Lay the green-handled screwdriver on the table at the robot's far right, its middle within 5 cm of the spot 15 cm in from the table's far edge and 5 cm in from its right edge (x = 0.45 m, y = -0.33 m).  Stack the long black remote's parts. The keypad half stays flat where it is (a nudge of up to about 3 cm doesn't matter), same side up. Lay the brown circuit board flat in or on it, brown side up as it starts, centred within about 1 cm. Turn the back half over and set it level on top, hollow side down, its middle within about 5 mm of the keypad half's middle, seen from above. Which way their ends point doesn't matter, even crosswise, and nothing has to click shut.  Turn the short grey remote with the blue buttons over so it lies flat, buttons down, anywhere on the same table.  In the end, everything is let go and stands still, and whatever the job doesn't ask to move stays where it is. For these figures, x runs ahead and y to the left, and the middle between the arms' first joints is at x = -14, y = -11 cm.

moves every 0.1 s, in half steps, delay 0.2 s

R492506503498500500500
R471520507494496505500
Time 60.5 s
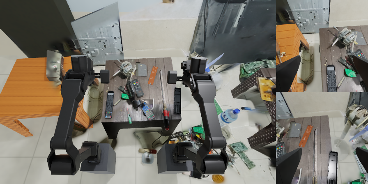C559 R561655368499565576600500501087 L445654368500564576600500499086

R443542512489492509500
R413564511481490510500
R386582505475488510500
R367596493473488509500
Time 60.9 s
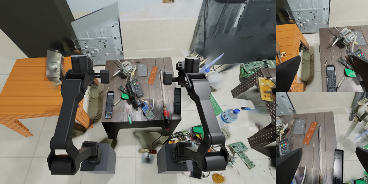C559 R554661369494570572600504505086 L445654368500564576600500499086

R357606474471486507500
R351612454470486503500
R355612436470486499500
R365610419473486493500
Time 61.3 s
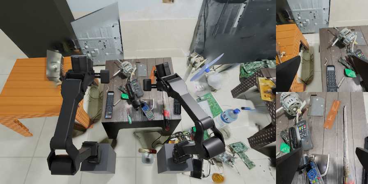C559 R527680366485582556599510512086 L445654368500564576600500499086

R380604407477488490500
R402596403481488488500
R423582407485490489500
R444566419489492489500
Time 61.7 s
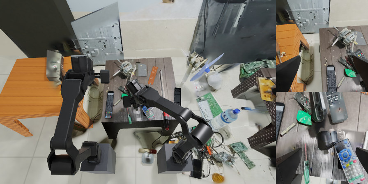C559 R502702349486591539598507520086 L445653368500564577600500499086

R462546437493494491500
R480528462497498494500
R492512485
R500502496
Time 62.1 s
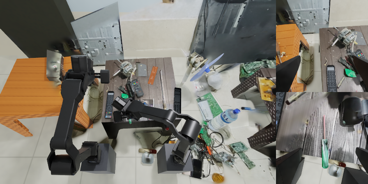C559 R492714335491594532597501525086 L445653368500564577600500499086

hold
hold
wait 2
R498510498500498502460
R498522498500500504460
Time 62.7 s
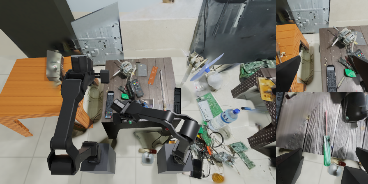C559 R491715334491594533597500525086 L445653368500564577600500499086

R498524500500500502462
R498522498498500500483
R500520498498500500505
R500518500
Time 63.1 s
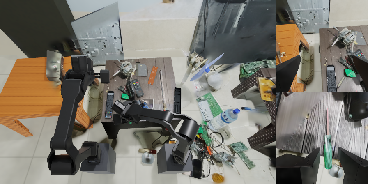C559 R491718334490594533597502525029 L445653368500564577600500499086

R500514500
R498510498
R500506498500500500473
R500502498500498500473
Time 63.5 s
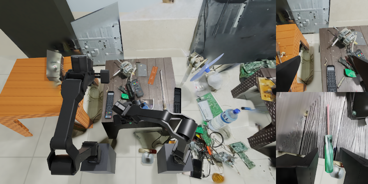C559 R491721334490594533597502525034 L445653368500564577600500499086

R500500500500500500487
hold
hold
hold
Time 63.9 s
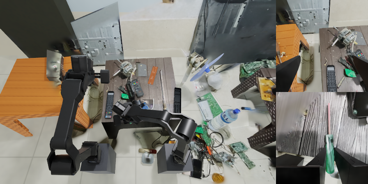C559 R491722334490594533597502525010 L445653368500564577600500499086

R500490500
R500478498
R502472496
R503474494
R503476488
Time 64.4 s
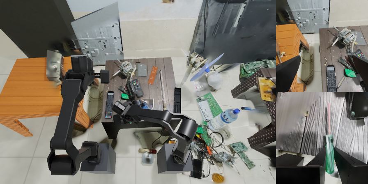C559 R491720334490594532597502525010 L445653368500564577600500499086

R503476486
R503476486
R505478485
R505478485
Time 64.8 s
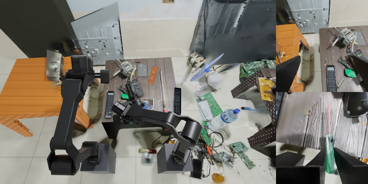C559 R492715331490594532597502525010 L445653368500564577600500499086

R503478486
R501486492
R502494498
hold
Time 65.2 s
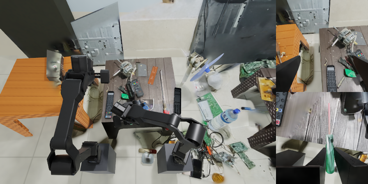C559 R492711328490594532597502525010 L445653368500564577600500499086

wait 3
R501500506
R497496526500504500500
R495490557500510500500
R496486587500514500500
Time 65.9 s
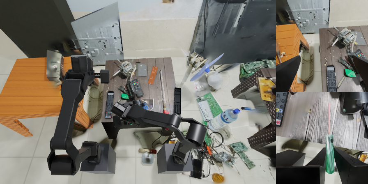C559 R493710329490594533597502524010 L445653368500564577600500499086

R507486612500518500500
R519486635502522502500
R537488655502526502500
R559494667502528500500
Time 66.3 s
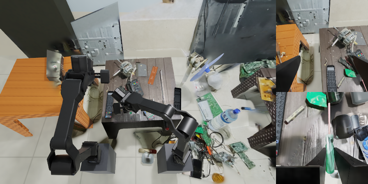C559 R493708347494594534599502514010 L445653368500564577600500499086

R583498671502528500500
R605504669502528500500
R626510658502528500500
R643514645502528500500
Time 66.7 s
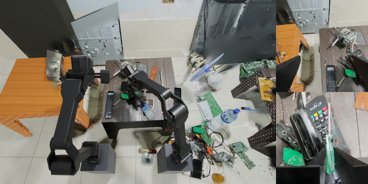C559 R506708380500594535600502494010 L445653368500564577600500499086

R651516624502526500500
R651516602502524500500
R642518579502520498500
R618516557502516498500
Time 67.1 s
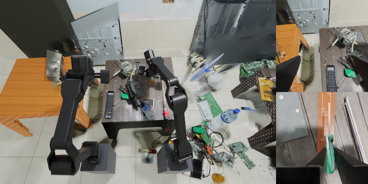C559 R534712407507593535597502475010 L445653368500564577600500499086

R588512540502512500500
R554508521500508500500
R521504508
hold
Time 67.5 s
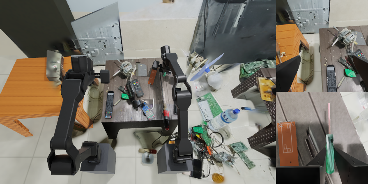C559 R556715418512593535594501465010 L445653368500564577600500499086

hold
hold
hold
hold
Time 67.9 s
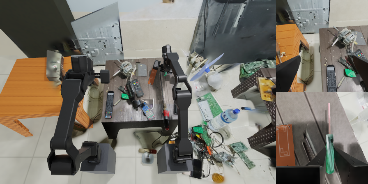C559 R557715418512593535593501464010 L445653368500564577600500499086

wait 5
R500512500
R498522500
R500528500
R500528498
R500516500
R500514498
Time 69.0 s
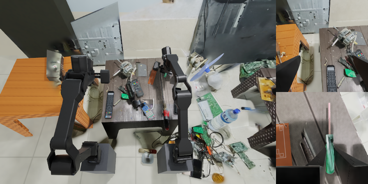C559 R557719418512593535593501464010 L445653368500564577600500499086

R498510500
R500510500500500500518
R502504500500498500517
R500502500500498500511
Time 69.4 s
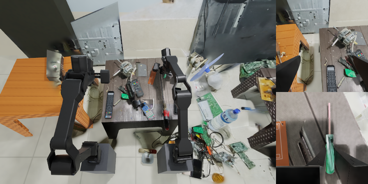C559 R557721418512593535593501465013 L445653368500564577600500499086

hold
R502490498
R502478498
R500470500500500500527
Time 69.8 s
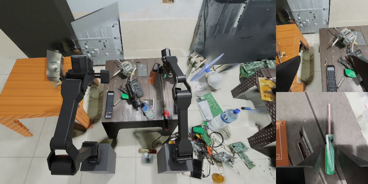C559 R557722418512593535594501465026 L445653368500564577600500499086

R500470500500500500527
R500470500500500500514
R502474498
R500482498
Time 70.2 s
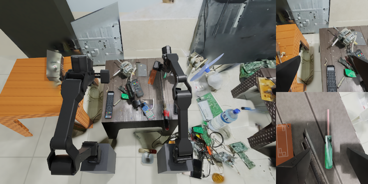C559 R557716418512593535594501465055 L445653368500564577600500499086

R500494500
R500502500
hold
hold
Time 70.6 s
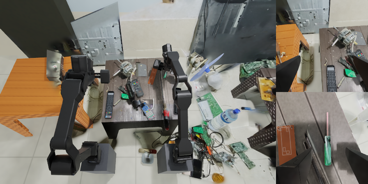C559 R557713418512593535594501465053 L445653368500564577600500499086

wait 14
R452508505504496500500
R360520510510484497500
R332520506510480497500
R400512500506488497500
R482502500
R514498503
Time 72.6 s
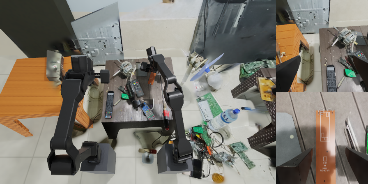C559 R533717419509591540597501476053 L445653368500564577600500499086

R504498502
hold
hold
hold
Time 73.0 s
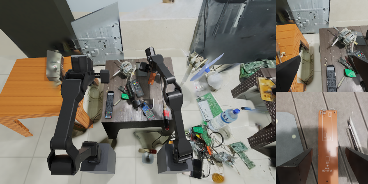C559 R533717419510591541597501475053 L445653368500564577600500499086

hold
hold
hold
R500510498 L494500499503496494474
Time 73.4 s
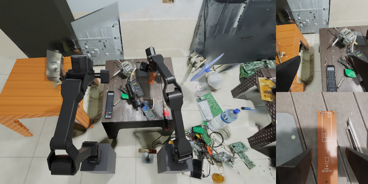C559 R534716420510591541597501474053 L445653368500564577600500499086

R498516498 L488500497507494489474
R498522498 L483500496512490483488
R498520500 L481498494514490479509
R498524500 L477500494514488479500
R500526500 L477498494514488479500
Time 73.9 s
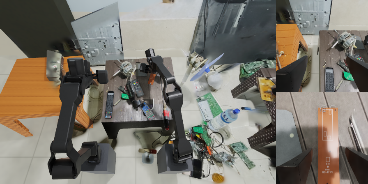C559 R534719419510591541597501475053 L443654367502560580600492504062

R500522500 L479498494516488478500
R500516500 L479498494516486476500
R500510500 L477498494514486477500
R500506498 L477498494514488479500
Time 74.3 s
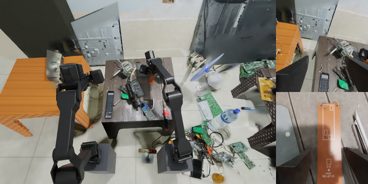C559 R534723419510590541597501475053 L438654366503552586596476512059

R500506498498500502478 L477500494514488479500
R500506498498500502478 L479500494516488478500
R500508498498500500490 L477498494516488478500
R504494502 L477500494514488479500
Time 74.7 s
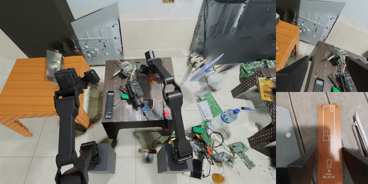C559 R534723420510590542597501475039 L433654365502543590590460518059

R502486500 L477500494514488479500
R504484496 L477498494514486477500
R502476498500500500506 L479500494516488476500
R498470498 L479500494516488478500
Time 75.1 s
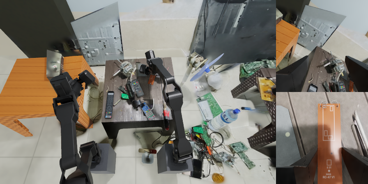C559 R534722419510591541597501475036 L429654364499534594581445521059

R497472494 L477498494516488478500
R497474488 L477496494514486479500
R497476486 L477496492514486479500
R497476486 L477496494516488476500
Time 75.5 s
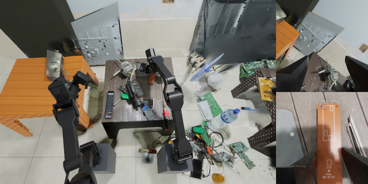C559 R534717418510591541597501475036 L424654363494524597569431521059

R497478486 L475494494516488476500
R496478484 L477492494516486476500
R496476484 L480490496516486476500
R496476484 L478490496516486476500
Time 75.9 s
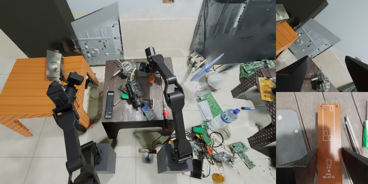C559 R533712416510591541597501475036 L419654362488516598554418520059

R497476486 L478486496516486476500
R497478486 L480486496516486476500
R495486492 L488490497511490485500
R497486492 L488490497511492485500
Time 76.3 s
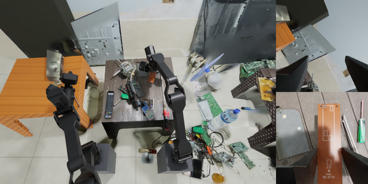C559 R532707413510591541597501475036 L415652361480508598538409515059

R497480488 L484486498512490483500
R496476484 L482484498514486479500
R496474484 L482480498514486479500
R497478486 L482482498514488479500
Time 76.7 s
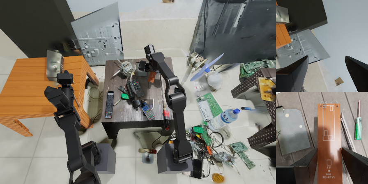C559 R532704411510591541597501475036 L412649361474503596526404510059

R495476486 L482480498516488476500
R495476486 L482480500516486478500
R497474486 L482480498516486478500
R497486490 L490488499509492487500
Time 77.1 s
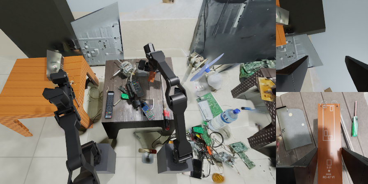C559 R531699408510591541597501475036 L409647361465499594510401503059

R500494496 L496494500
hold
hold
hold
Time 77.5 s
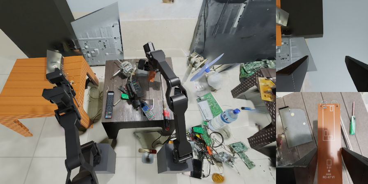C559 R530696407510591541597501475036 L407645361459497591502400498059

L502496500
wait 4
R482502496498498500500
R434512478498494502500
R372524448498488502500
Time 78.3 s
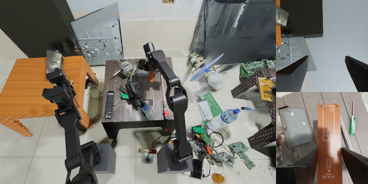C559 R530696407510591541597501475036 L407645361460497591502400498059

R327538414498482500500
R304544385498478500500
R305544360498476500500
R326542348500476502500
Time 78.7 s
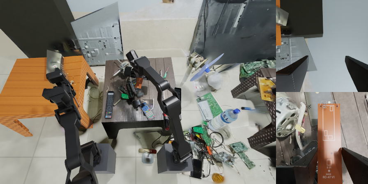C559 R504702394506591541599501484036 L407645361460497591502400498059

R361538351502478500500
R402528377502484500500
R442516421500490500500
R479506470
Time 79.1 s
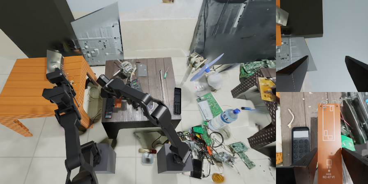C559 R472710365499591542600501500036 L407645361460497591502400498059

hold
hold
hold
hold
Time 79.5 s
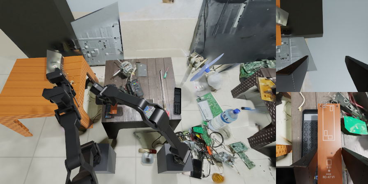C559 R467711359498591542600501503036 L407645361460497591502400498059

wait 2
R492506499
R484512502
R478516500
R478516502
R478516500
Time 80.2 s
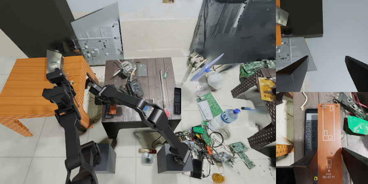C559 R465712359498591542600501503036 L407645361460497591502400498059

R480516500
R480516502
R480516502502500502500
R482518500
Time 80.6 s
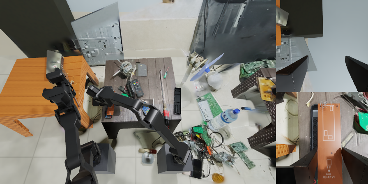C559 R461716359498591542600501504036 L407645361460497591502400498059

R488520501
R494514501
R496508500
R498508502
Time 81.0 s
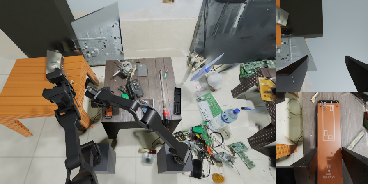C559 R458719359497591542600501504036 L407645361460497591502400498059

R500506500500502500517
R500502500500502500517
R500500502500500500510
hold
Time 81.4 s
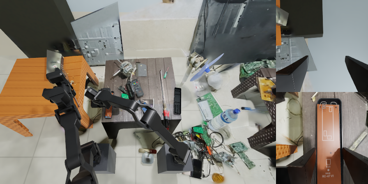C559 R458721359497591542600502504042 L407645361460497591502400498059

R500490500
R500478498
R500470500500500500506
R500468500500502500506
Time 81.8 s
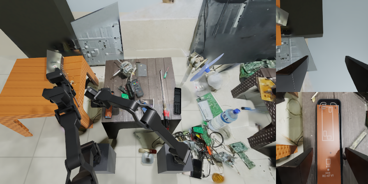C559 R458720359497591542600501503051 L407645361460497591502400498059

R502470502
R502470502
R502482502
R500494500
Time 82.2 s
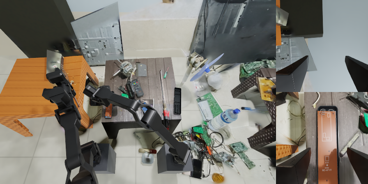C559 R458714359498591542600501503058 L407645361460497591502400498059

R500500500
hold
hold
hold
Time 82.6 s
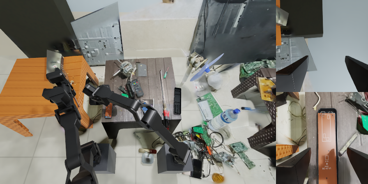C559 R458712359498591542600501503058 L407645361460497591502400498059

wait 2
R504500502
R515498505498496500500
R529494509498492498500
R544490514498488498500
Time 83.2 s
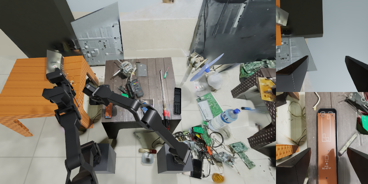C559 R459712359498591542600501503058 L407645361460497591502400498059

R558490514498486498500
R570488513498484498500
R579490510496480498500
R587492506498478500500
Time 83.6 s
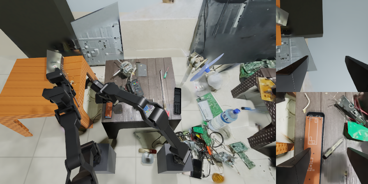C559 R468710361495592540599501511058 L407645361460497591502400498059

R592496497498478500500
R596502491500478500500
R597504484502478500500
R592508477502476500500
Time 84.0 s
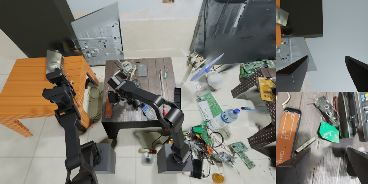C559 R486709362489593536597502525058 L407645361460497591502400498059

R588514471504476500500
R581516468504478500500
R571516465504480500500
R559516468504484500500
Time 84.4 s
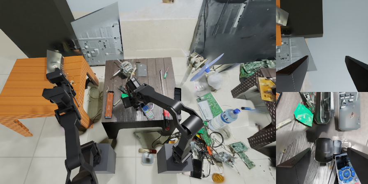C559 R504710358483592535592502540058 L407645361460497591502400498059

R547516471504488500500
R532512479504490502500
R519506488504492502500
R508504495
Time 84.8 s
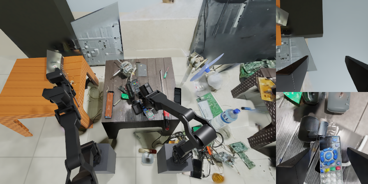C559 R515713352479591535587501549058 L407645361460497591502400498059

hold
hold
hold
hold
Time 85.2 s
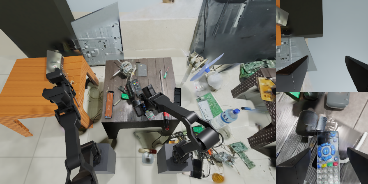C559 R516713351477590536586501552058 L407645361460497591502400498059

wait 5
R500508500
R500518500498502500500
R500522502
R500524502
R500524502
R500524500
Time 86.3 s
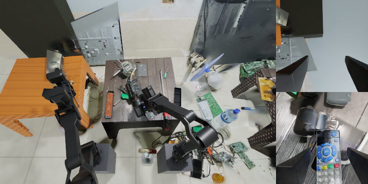C559 R516717351477591536586501551058 L407645361460497591502400498059

R498518500
R498514500
R500506500500500500470
R500502498500500500470
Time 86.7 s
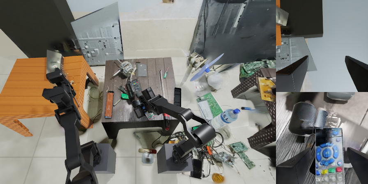C559 R516721351477591536586501551058 L407645361460497591502400498059

R500500500500500500485
R502502500500500500495
R505500491500500500495
R510498483500500500494
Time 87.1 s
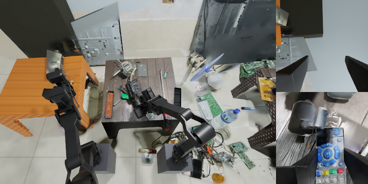C559 R516721351477591536586501551034 L407645361460497591502400498059

R509498485500500500504
R507498487
R509496487
R509498485
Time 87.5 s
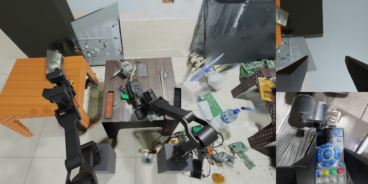C559 R518721348477591536586501551035 L407645361460497591502400498059

R507488489
R503478494
R505476491
R508482483
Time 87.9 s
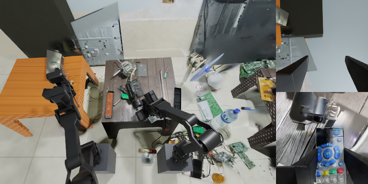C559 R519719346477591536586501551035 L407645361460497591502400498059

R508492483
R505494491
R503496494
R503496492
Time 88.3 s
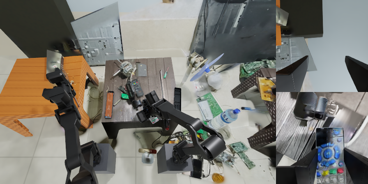C559 R520716343477591536586502551035 L407645361460497591502400498059

R503496494
R503496494
R504498496
hold
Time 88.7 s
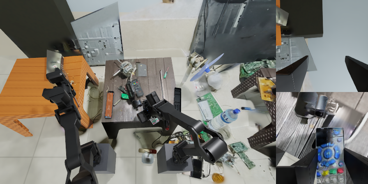C559 R521716342477591536586502551035 L407645361460497591502400498059

hold
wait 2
R498496502500502502500
R495488507503508510500
R487476513506514520500
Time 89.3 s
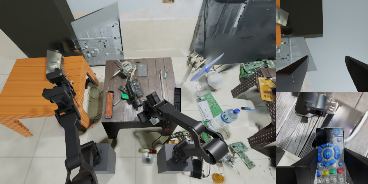C559 R521716341477591536586502551035 L407645361460497591502400498059

R484464518509522529500
R478450520510526539500
R478438520511530547500
R478428522509532553500
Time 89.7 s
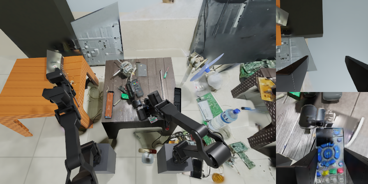C559 R519710344469585543590512541035 L407645361460497591502400498059

R480418520508530558500
R479410516508528562500
R483404510508526564500
R488404503506522564500
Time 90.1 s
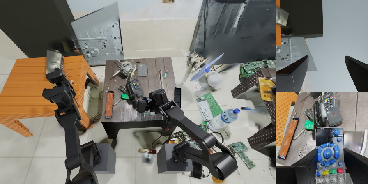C559 R515696348452567557587544522035 L407645361460497591502400498059

R492400499504516566500
R495402492504512562500
R496410484503506556500
R500418482503502550500
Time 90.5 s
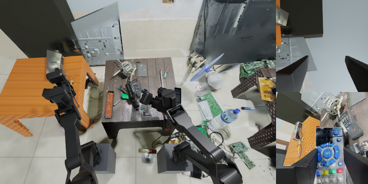C559 R512678349438539568562577513035 L407645361460497591502400498059

R502430482502500544500
R502442482502500536500
R503460486502498524500
R503476492501498514500
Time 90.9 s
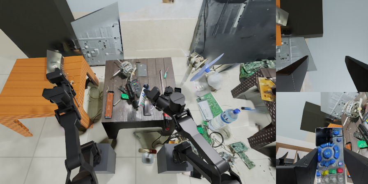C559 R512663346431516571534593512035 L407645361460497591502400498059

R500492496
hold
hold
hold
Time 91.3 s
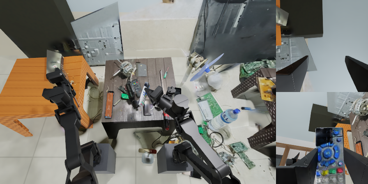C559 R512659345429509570525596513035 L407645361460497591502400498059

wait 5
L508502503500504500500
L536508517502516500500
L578514533506532499500
L618520539510546499500
L650526534512556497500
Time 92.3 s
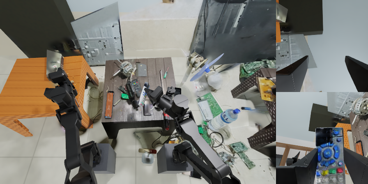C559 R512659345429509570525596513035 L412645363466496594502400497059

L679532521512568495500
L699534497511574493500
L704534466513578493500
L699534436511578493500
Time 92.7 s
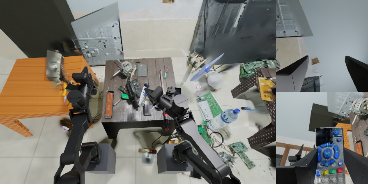C559 R512659345429509570525596513035 L438650369500490599498401490059

L682532414509576493500
L657526398509572493500
L628526391507564493500
L597520398506554495500
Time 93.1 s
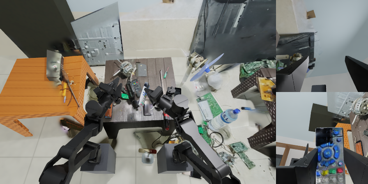C559 R512659345429509570525596513035 L483657355555480581484402486059

L566516419504540496500
L535510450502524498500
L514504479500510500500
L502502496
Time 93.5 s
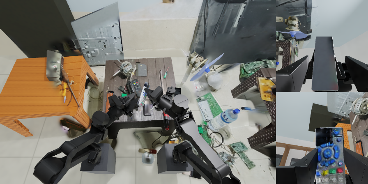C559 R512659345429509570525596513035 L501660337578474557476403489059

hold
hold
hold
hold
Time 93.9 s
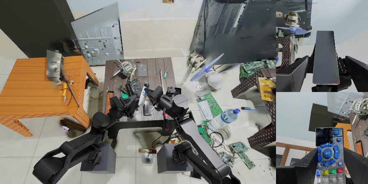C559 R512659345429509570525596513035 L502661335579475555476403491059

L510498501502502500500
L518494500
L516494498502504500500
L514496503502504500500
L515496505502506500500
L517496504502506500500
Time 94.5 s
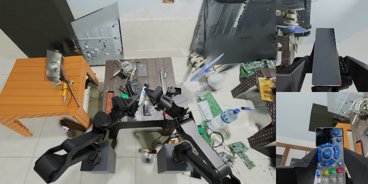C559 R512659345429509570525596513035 L505660335580474554476404490059

L512496503
L510498503
L511496505
L506498503
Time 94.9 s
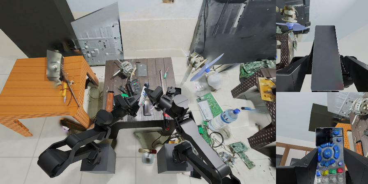C559 R512659345429509570525596513035 L507659336582473550475404489059

L502500502500500500468
L500500502500500502468
L500500502500500502482
L500500500498502500495
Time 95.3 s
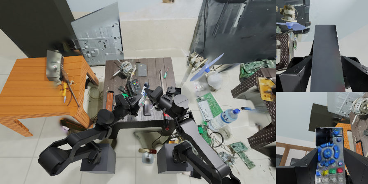C559 R512659345429509570525596513035 L508659336582474550475404489040

R500502500500500500523 L500500500500500500494
R500500500500500500523 L500500500500500500494
R500500500500500500515 L500502500500500500504
hold
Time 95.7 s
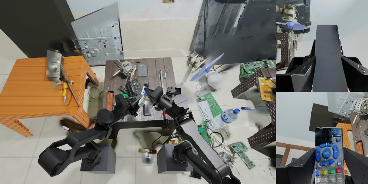C559 R512659345429508570524596513052 L508659336583474550476404489034

R502496498 L498496500
R504494496 L496496498498498500500
R503492494 L494494499
R503494494 L494494497
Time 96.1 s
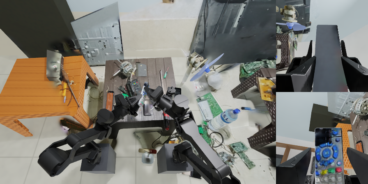C559 R512658344429508570524596513057 L508659336582474550476404489034

R503494494 L492496499500496498500
R502494496 L494496499
R502492496 L496498498
R504492496 L492494501500496500500
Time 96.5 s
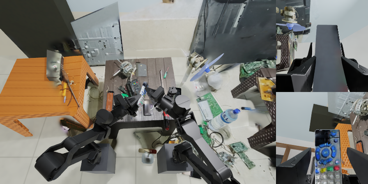C559 R513657343429508570524596513057 L507658336582474552476404490034

R503494494 L494496499
R503492494 L494496499
R501492494 L492496499498496498500
R501492494 L494496499
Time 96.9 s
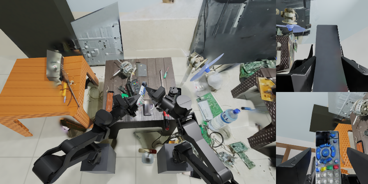C559 R514656343430508570524596513057 L506657336581474553476403490034

R502498496
hold
hold
hold
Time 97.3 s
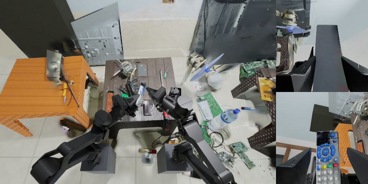C559 R514655342429508570524596513057 L505656335580474555476403490034

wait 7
L500504502500498502500
L499512508501494508500
L498522516503490514500
L496534524504484522500
L495542531505480530500
L493556533504476538500
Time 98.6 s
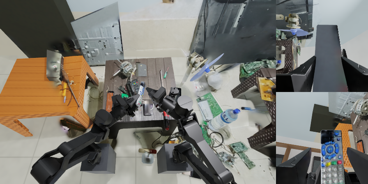C559 R514655342429508570524596513057 L505659337579479558483402488034

L489564533506476546500
L485572534507476552500
L481576532508478558500
L476584526506480564500
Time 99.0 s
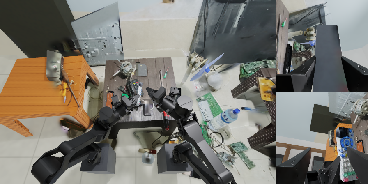C559 R514655342429508570524596513057 L503671343573497569512402483034

L470586521505484568500
L463584516505488570500
L461582510503492572500
L456580504503494572500
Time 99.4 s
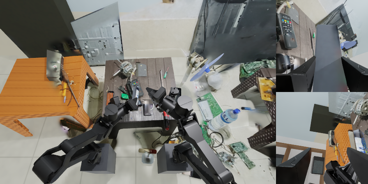C559 R514655342429508570524596513057 L497687348560524577555419482034

L456574500501500572500
L455568494499504568500
L457558492496506563500
L459550490495506557500
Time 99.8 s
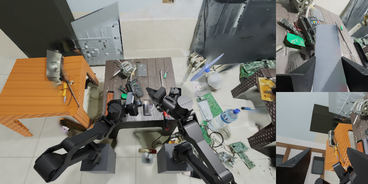C559 R514655342429508570524596513057 L488702348541547578587455481034

L463540490495506549500
L469532489496508541500
L477522490497506530500
L485514495498504518500
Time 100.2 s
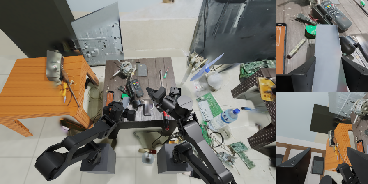C559 R514655342429508570524596513057 L480711346525562575597489477034

L494506499499502506500
hold
hold
hold
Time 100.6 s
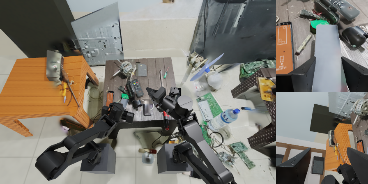C559 R514655342429508570524596513057 L478713345520565573597500474034

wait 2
L500510500
L502524500
L502518500
L502516500
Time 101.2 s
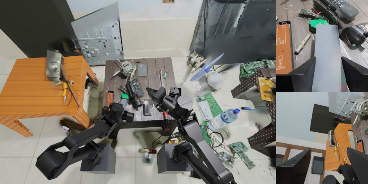C559 R514655342429508570524596513057 L478715345520565573597500474034

L502520500498500502500
L500520500
L500512502
L500514500
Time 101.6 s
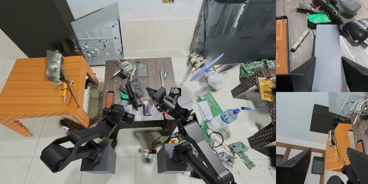C559 R514655342429508570524596513057 L478719345520565573597500474034

L500508500500498500523
L500502500500498500523
L500500500500500500515
hold
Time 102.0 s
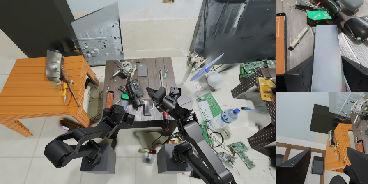C559 R514655342429508570524596513057 L478721345519566573597500474051

L500490500
L500478498
L500470500
L498470500
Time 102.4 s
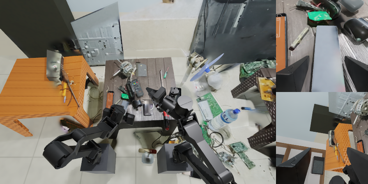C559 R514655342429508570524596513057 L478719345519566573597500475057

L500470500
L500470500
L500482500
L500492502
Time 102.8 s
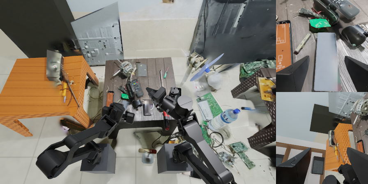C559 R514655342429508570524596513057 L478714345519566573597500474057

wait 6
R503502506500502498500
R508512517499506490500
R517526532500512482500
R529542547501516472500
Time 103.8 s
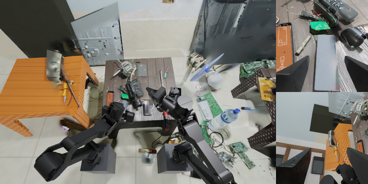C559 R514655342430509571526596513057 L478712345519566573597500474057

R542556560500520464500
R553566565498522456500
R563578568495524450500
R575586567491522445500
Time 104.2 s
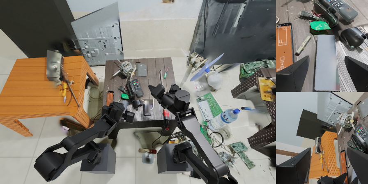C559 R520662350439520576542590511057 L478712345519566573597500474057

R586594560486520441500
R593598551484516441500
R596600539480512442500
R597598529476508442500
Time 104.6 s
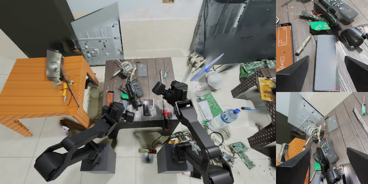C559 R537681364465546582577564497057 L478712345519566573597500474057

R596592517473504446500
R593588505471502451500
R584580498472498459500
R570568493473496467500
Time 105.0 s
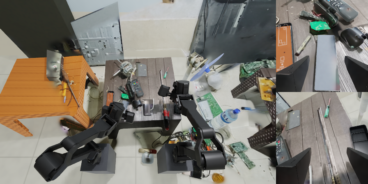C559 R556699368490568573595529486057 L478712345519566573597500474057

R559556488477496472500
R541540490482496480500
R527526491489500487500
R510508499
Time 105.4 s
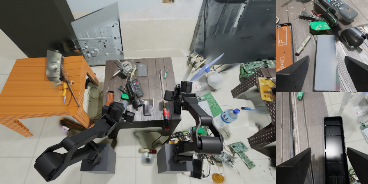C559 R568711367503579561599506487057 L478712345519566573597500474057

hold
hold
hold
hold
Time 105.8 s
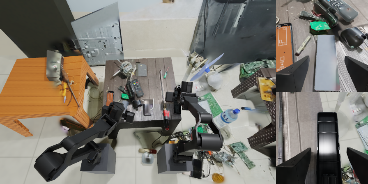C559 R571714366507582557599500487057 L478712345519566573597500474057

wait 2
R500510502
R502520502
R502526500
R502524500
R500522500
R500520500
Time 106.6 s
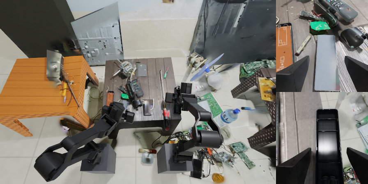C559 R571717366508582557599500487057 L478712345519566573597500474057

R500512498
R500510498
R502508498
R500506500498500502481
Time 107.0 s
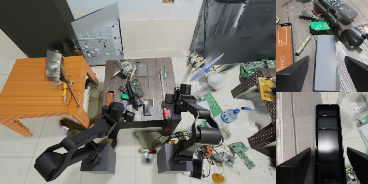C559 R571720366508582557599500487057 L478712345519566573597500474057

R500502500498500500481
R500500498500500500493
R500500500500500500495
R500492498500500500495
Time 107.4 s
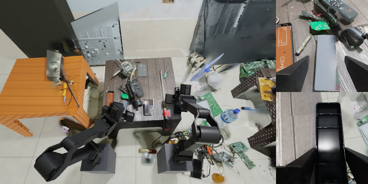C559 R571721366507582557599501487043 L478712345519566573597500474057

R500480500500500500495
R500474500500500500505
R500472500
R500472500
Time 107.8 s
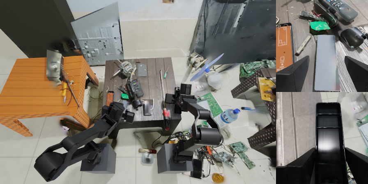C559 R571719366507582557599501487043 L478712345519566573597500474057

R502474500
R500482500
R500492500
hold
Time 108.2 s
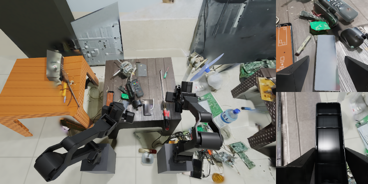C559 R571714366507582557599501487043 L478712345519566573597500474057

hold
L502496500500498496500
L510484499502498484500
L520468500505496469500
L528454499505494453500
L534436497506494441500
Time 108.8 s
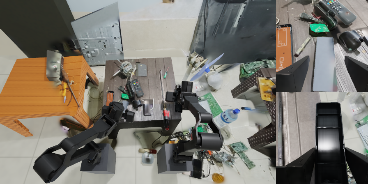C559 R571714366507582557599501487043 L479710345523563574597494476057

L535424491506496433500
L537412486507500427500
L534406479505504423500
L529400471503510423500
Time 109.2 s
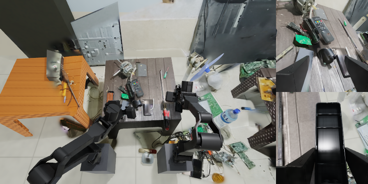C559 R571713366507582557599501487043 L486696344542546578587456479057

L525400463501514426500
L518406458501516432500
L514414454500520440500
L506426455499522448500
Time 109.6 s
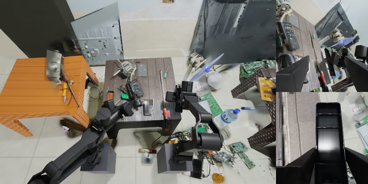C559 R571713366507582557599501487043 L492677339563516576552419474057

L502440460500520460500
L503458466501516472500
L502476478500508484500
L501490490499504492500
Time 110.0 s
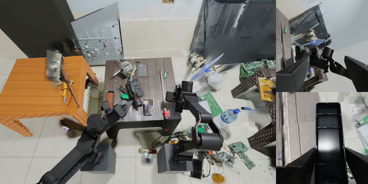C559 R571713366507582557599501487043 L493663331574493567518406470057

hold
hold
hold
hold
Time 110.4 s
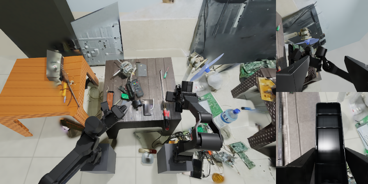C559 R571713366507582557599501487043 L493660329575489565512405470057

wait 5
R496500502502500502500
R485494510507500505500
R472486517515502513500
R456476524524504520500
R441466530531504527500
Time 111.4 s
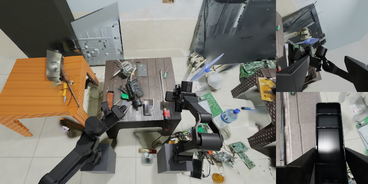C559 R570713367506580559599503486043 L493660329575489565512405470057

R428458529533502533500
R416446526536500541500
R407438519537496547500
R398430510537492553500
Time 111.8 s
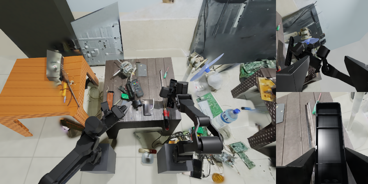C559 R560708372496569572597521485043 L493660329575489565512405470057

R393424496536488559500
R390418481532484563500
R392414466527478566500
R399412454524474564500
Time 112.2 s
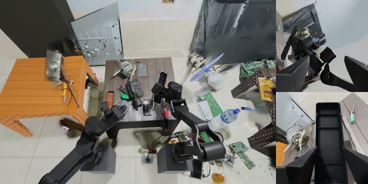C559 R537693374469539587579561501043 L493660329575489565512405470057

R408414439520468562500
R419416430516466561500
R428422423512464557500
R442430419509464549500
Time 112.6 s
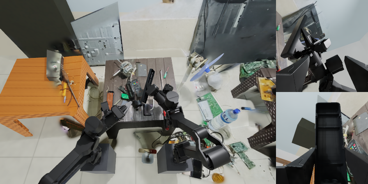C559 R517677365444506583543587523043 L493660329575489565512405470057

R454438420506464544500
R465448429504468536500
R476458440503474528500
R486472455502480520500
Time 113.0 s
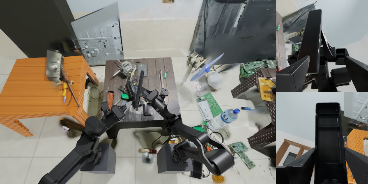C559 R505663351429480567505594534043 L493660329575489565512405470057

R491484473501488512500
R497494488501496506500
hold
hold
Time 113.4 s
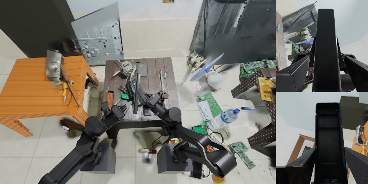C559 R501658343424470558488593534043 L493660329575489565512405470057

hold
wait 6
L507496507
L511496513500502502500
L511492511
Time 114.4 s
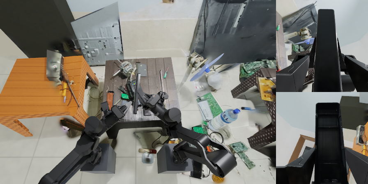C559 R501658343425469558488593534043 L494660329575489565512406470057

L511498511
L513496509
L515498507
L511500507
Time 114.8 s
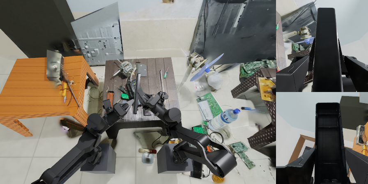C559 R501658343425469558488593534043 L496660331576490564512405470057

L509496505
L509498505
L507500505
L504500502500500500481
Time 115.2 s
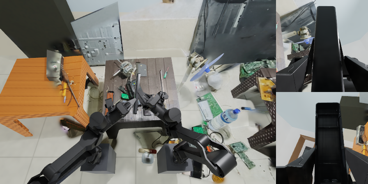C559 R501658343425469558488593534043 L498659332576490564513405470057

L500498500502500500481
L500498502500500500494
L500498500500500500495
R500500500500500500519 L500498500500500500495
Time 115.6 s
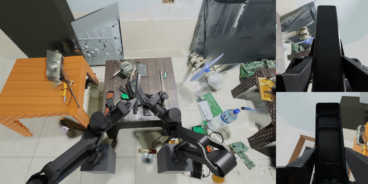C559 R501658343425469558488593534043 L499660333576490564513406470043

R500500500500498498519 L500500500500502500495
R500500500500498498513 L500498500502500498505
hold
R502498498 L500498498
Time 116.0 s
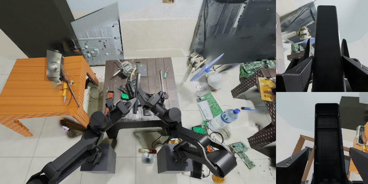C559 R501658343425469558488593534065 L499659333576490564513406470043

R504496498 L494496499
R506494495 L494492497
R506496495 L494492497
R506498495 L494492497
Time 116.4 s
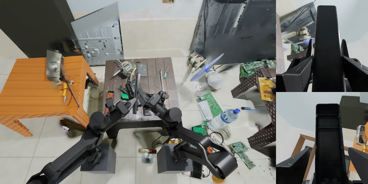C559 R501658342424469557488593534062 L499659333576489564512406469043

R504498496 L496494496
R504498498 L496494496
R506498495 L496494496
R506498495500502500500 L494492497
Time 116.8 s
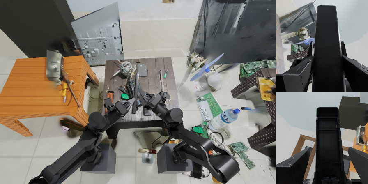C559 R503657342424469558488593534062 L497658332576489564512406469043

R506498495 L496492496
R506498495 L496492496
R506498497 L496492496
L498496498
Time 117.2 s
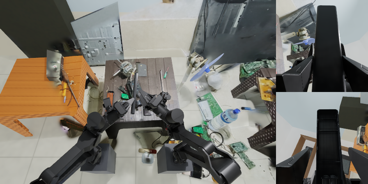C559 R503656341425469558488593535062 L496657332576489564512406469043

hold
hold
hold
hold
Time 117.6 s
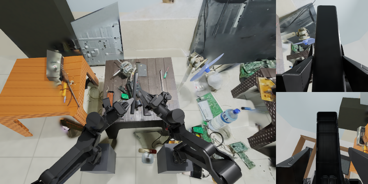C559 R504655341425469558488593535062 L496656331576489564512406469043

hold
hold
hold
hold
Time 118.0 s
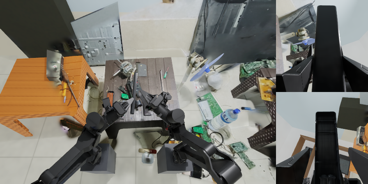C559 R504656341425469558489593535062 L496656331576489564512406469043

L498506504498498504500
L496522520497492512500
L492544539496482524500
L483564554496474539500
L474584563493468551500
L464600564490468561500
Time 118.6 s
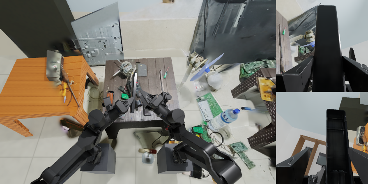C559 R504656341425469558489593535062 L495660335573496568521406471043

L453612559487470572500
L443618550485474578500
L433616537482478582500
L428610525480484582500
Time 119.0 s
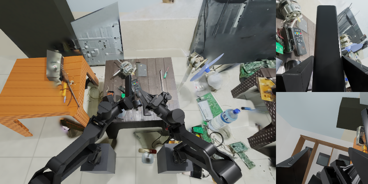C559 R504656341425469558489593535062 L488679346553527580562423485043

L429596513478490579500
L432582503479496570500
L441564498480500558500
L455548494482500544500
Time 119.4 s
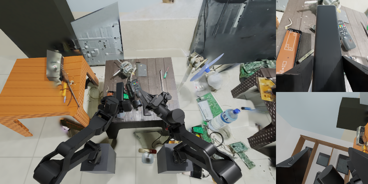C559 R504656341425469558489593535062 L472703351516561577596474501043

L474526497491500527500
L490510499497500510500
hold
hold
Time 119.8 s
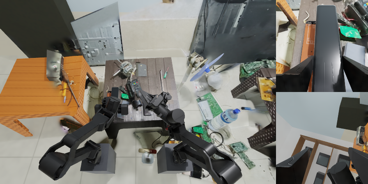C559 R504656341425469558489593535062 L464711350499570571600500502043

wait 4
L490504499
L478510498
L474512499
L474512501498500500500
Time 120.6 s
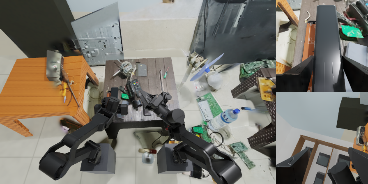C559 R504656341425469558489593535062 L463712350498570571600500502043

L474514499
L474512499
L480516498
L484522498
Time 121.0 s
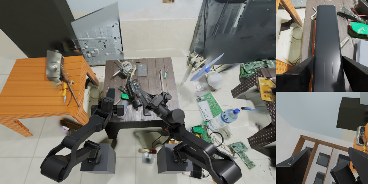C559 R504656341425469558489593535062 L458714350499571570600500502043

L490520499
L496516500
L500512500
L500510500
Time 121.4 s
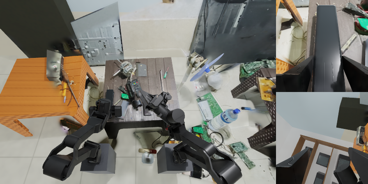C559 R504656341425469558489593535062 L455718350499571570600500502043

L500504500500498502515
L500502500500498502515
L500500500500500500510
hold
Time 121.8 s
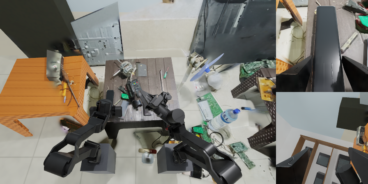C559 R504656341425469558489593535062 L455719350498571571600500502054

L500490498
L500480498
L500474500500500500505
L498472500500500500505
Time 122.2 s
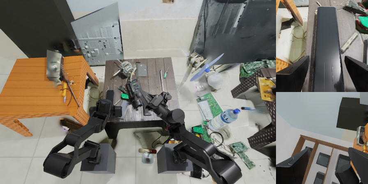C559 R504656341425469558489593535062 L455718350498571570600500502057

L498470500
L500470502
L500472500
L500470500
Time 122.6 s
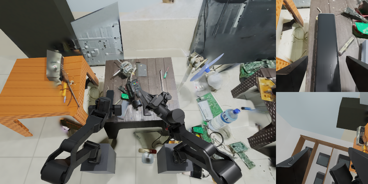C559 R504656341425469558489593535062 L455713350498571570600500502062

L500470500
L502470500
L500482500
L500496500
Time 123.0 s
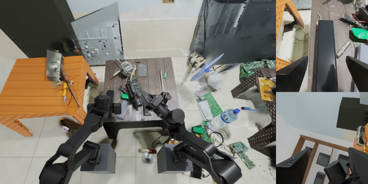C559 R504656341425469558489593535062 L455707350498571570600500502062

hold
hold
hold
hold
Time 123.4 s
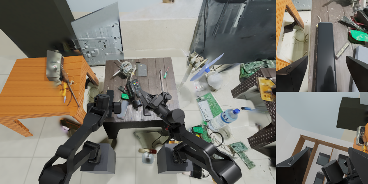C559 R504656341425469558489593535062 L455705350498571570600500502062

hold
hold
hold
hold
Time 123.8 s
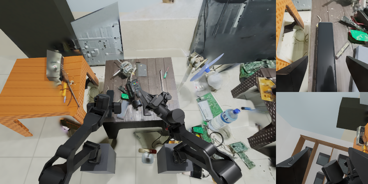C559 R504656341425469558489593535062 L455706350498571570600500502062

hold
hold
hold
hold
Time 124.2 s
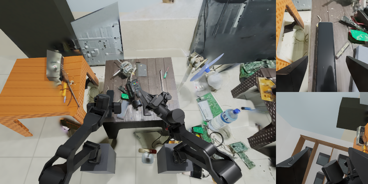C559 R504656341425469558489593535062 L455706350498571570600500502062

hold
hold
hold
hold
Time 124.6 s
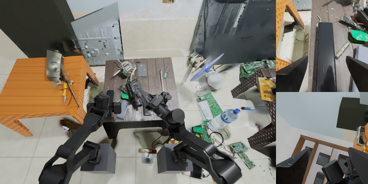C559 R504656341425469558489593535062 L455706350498571570600500502062

done
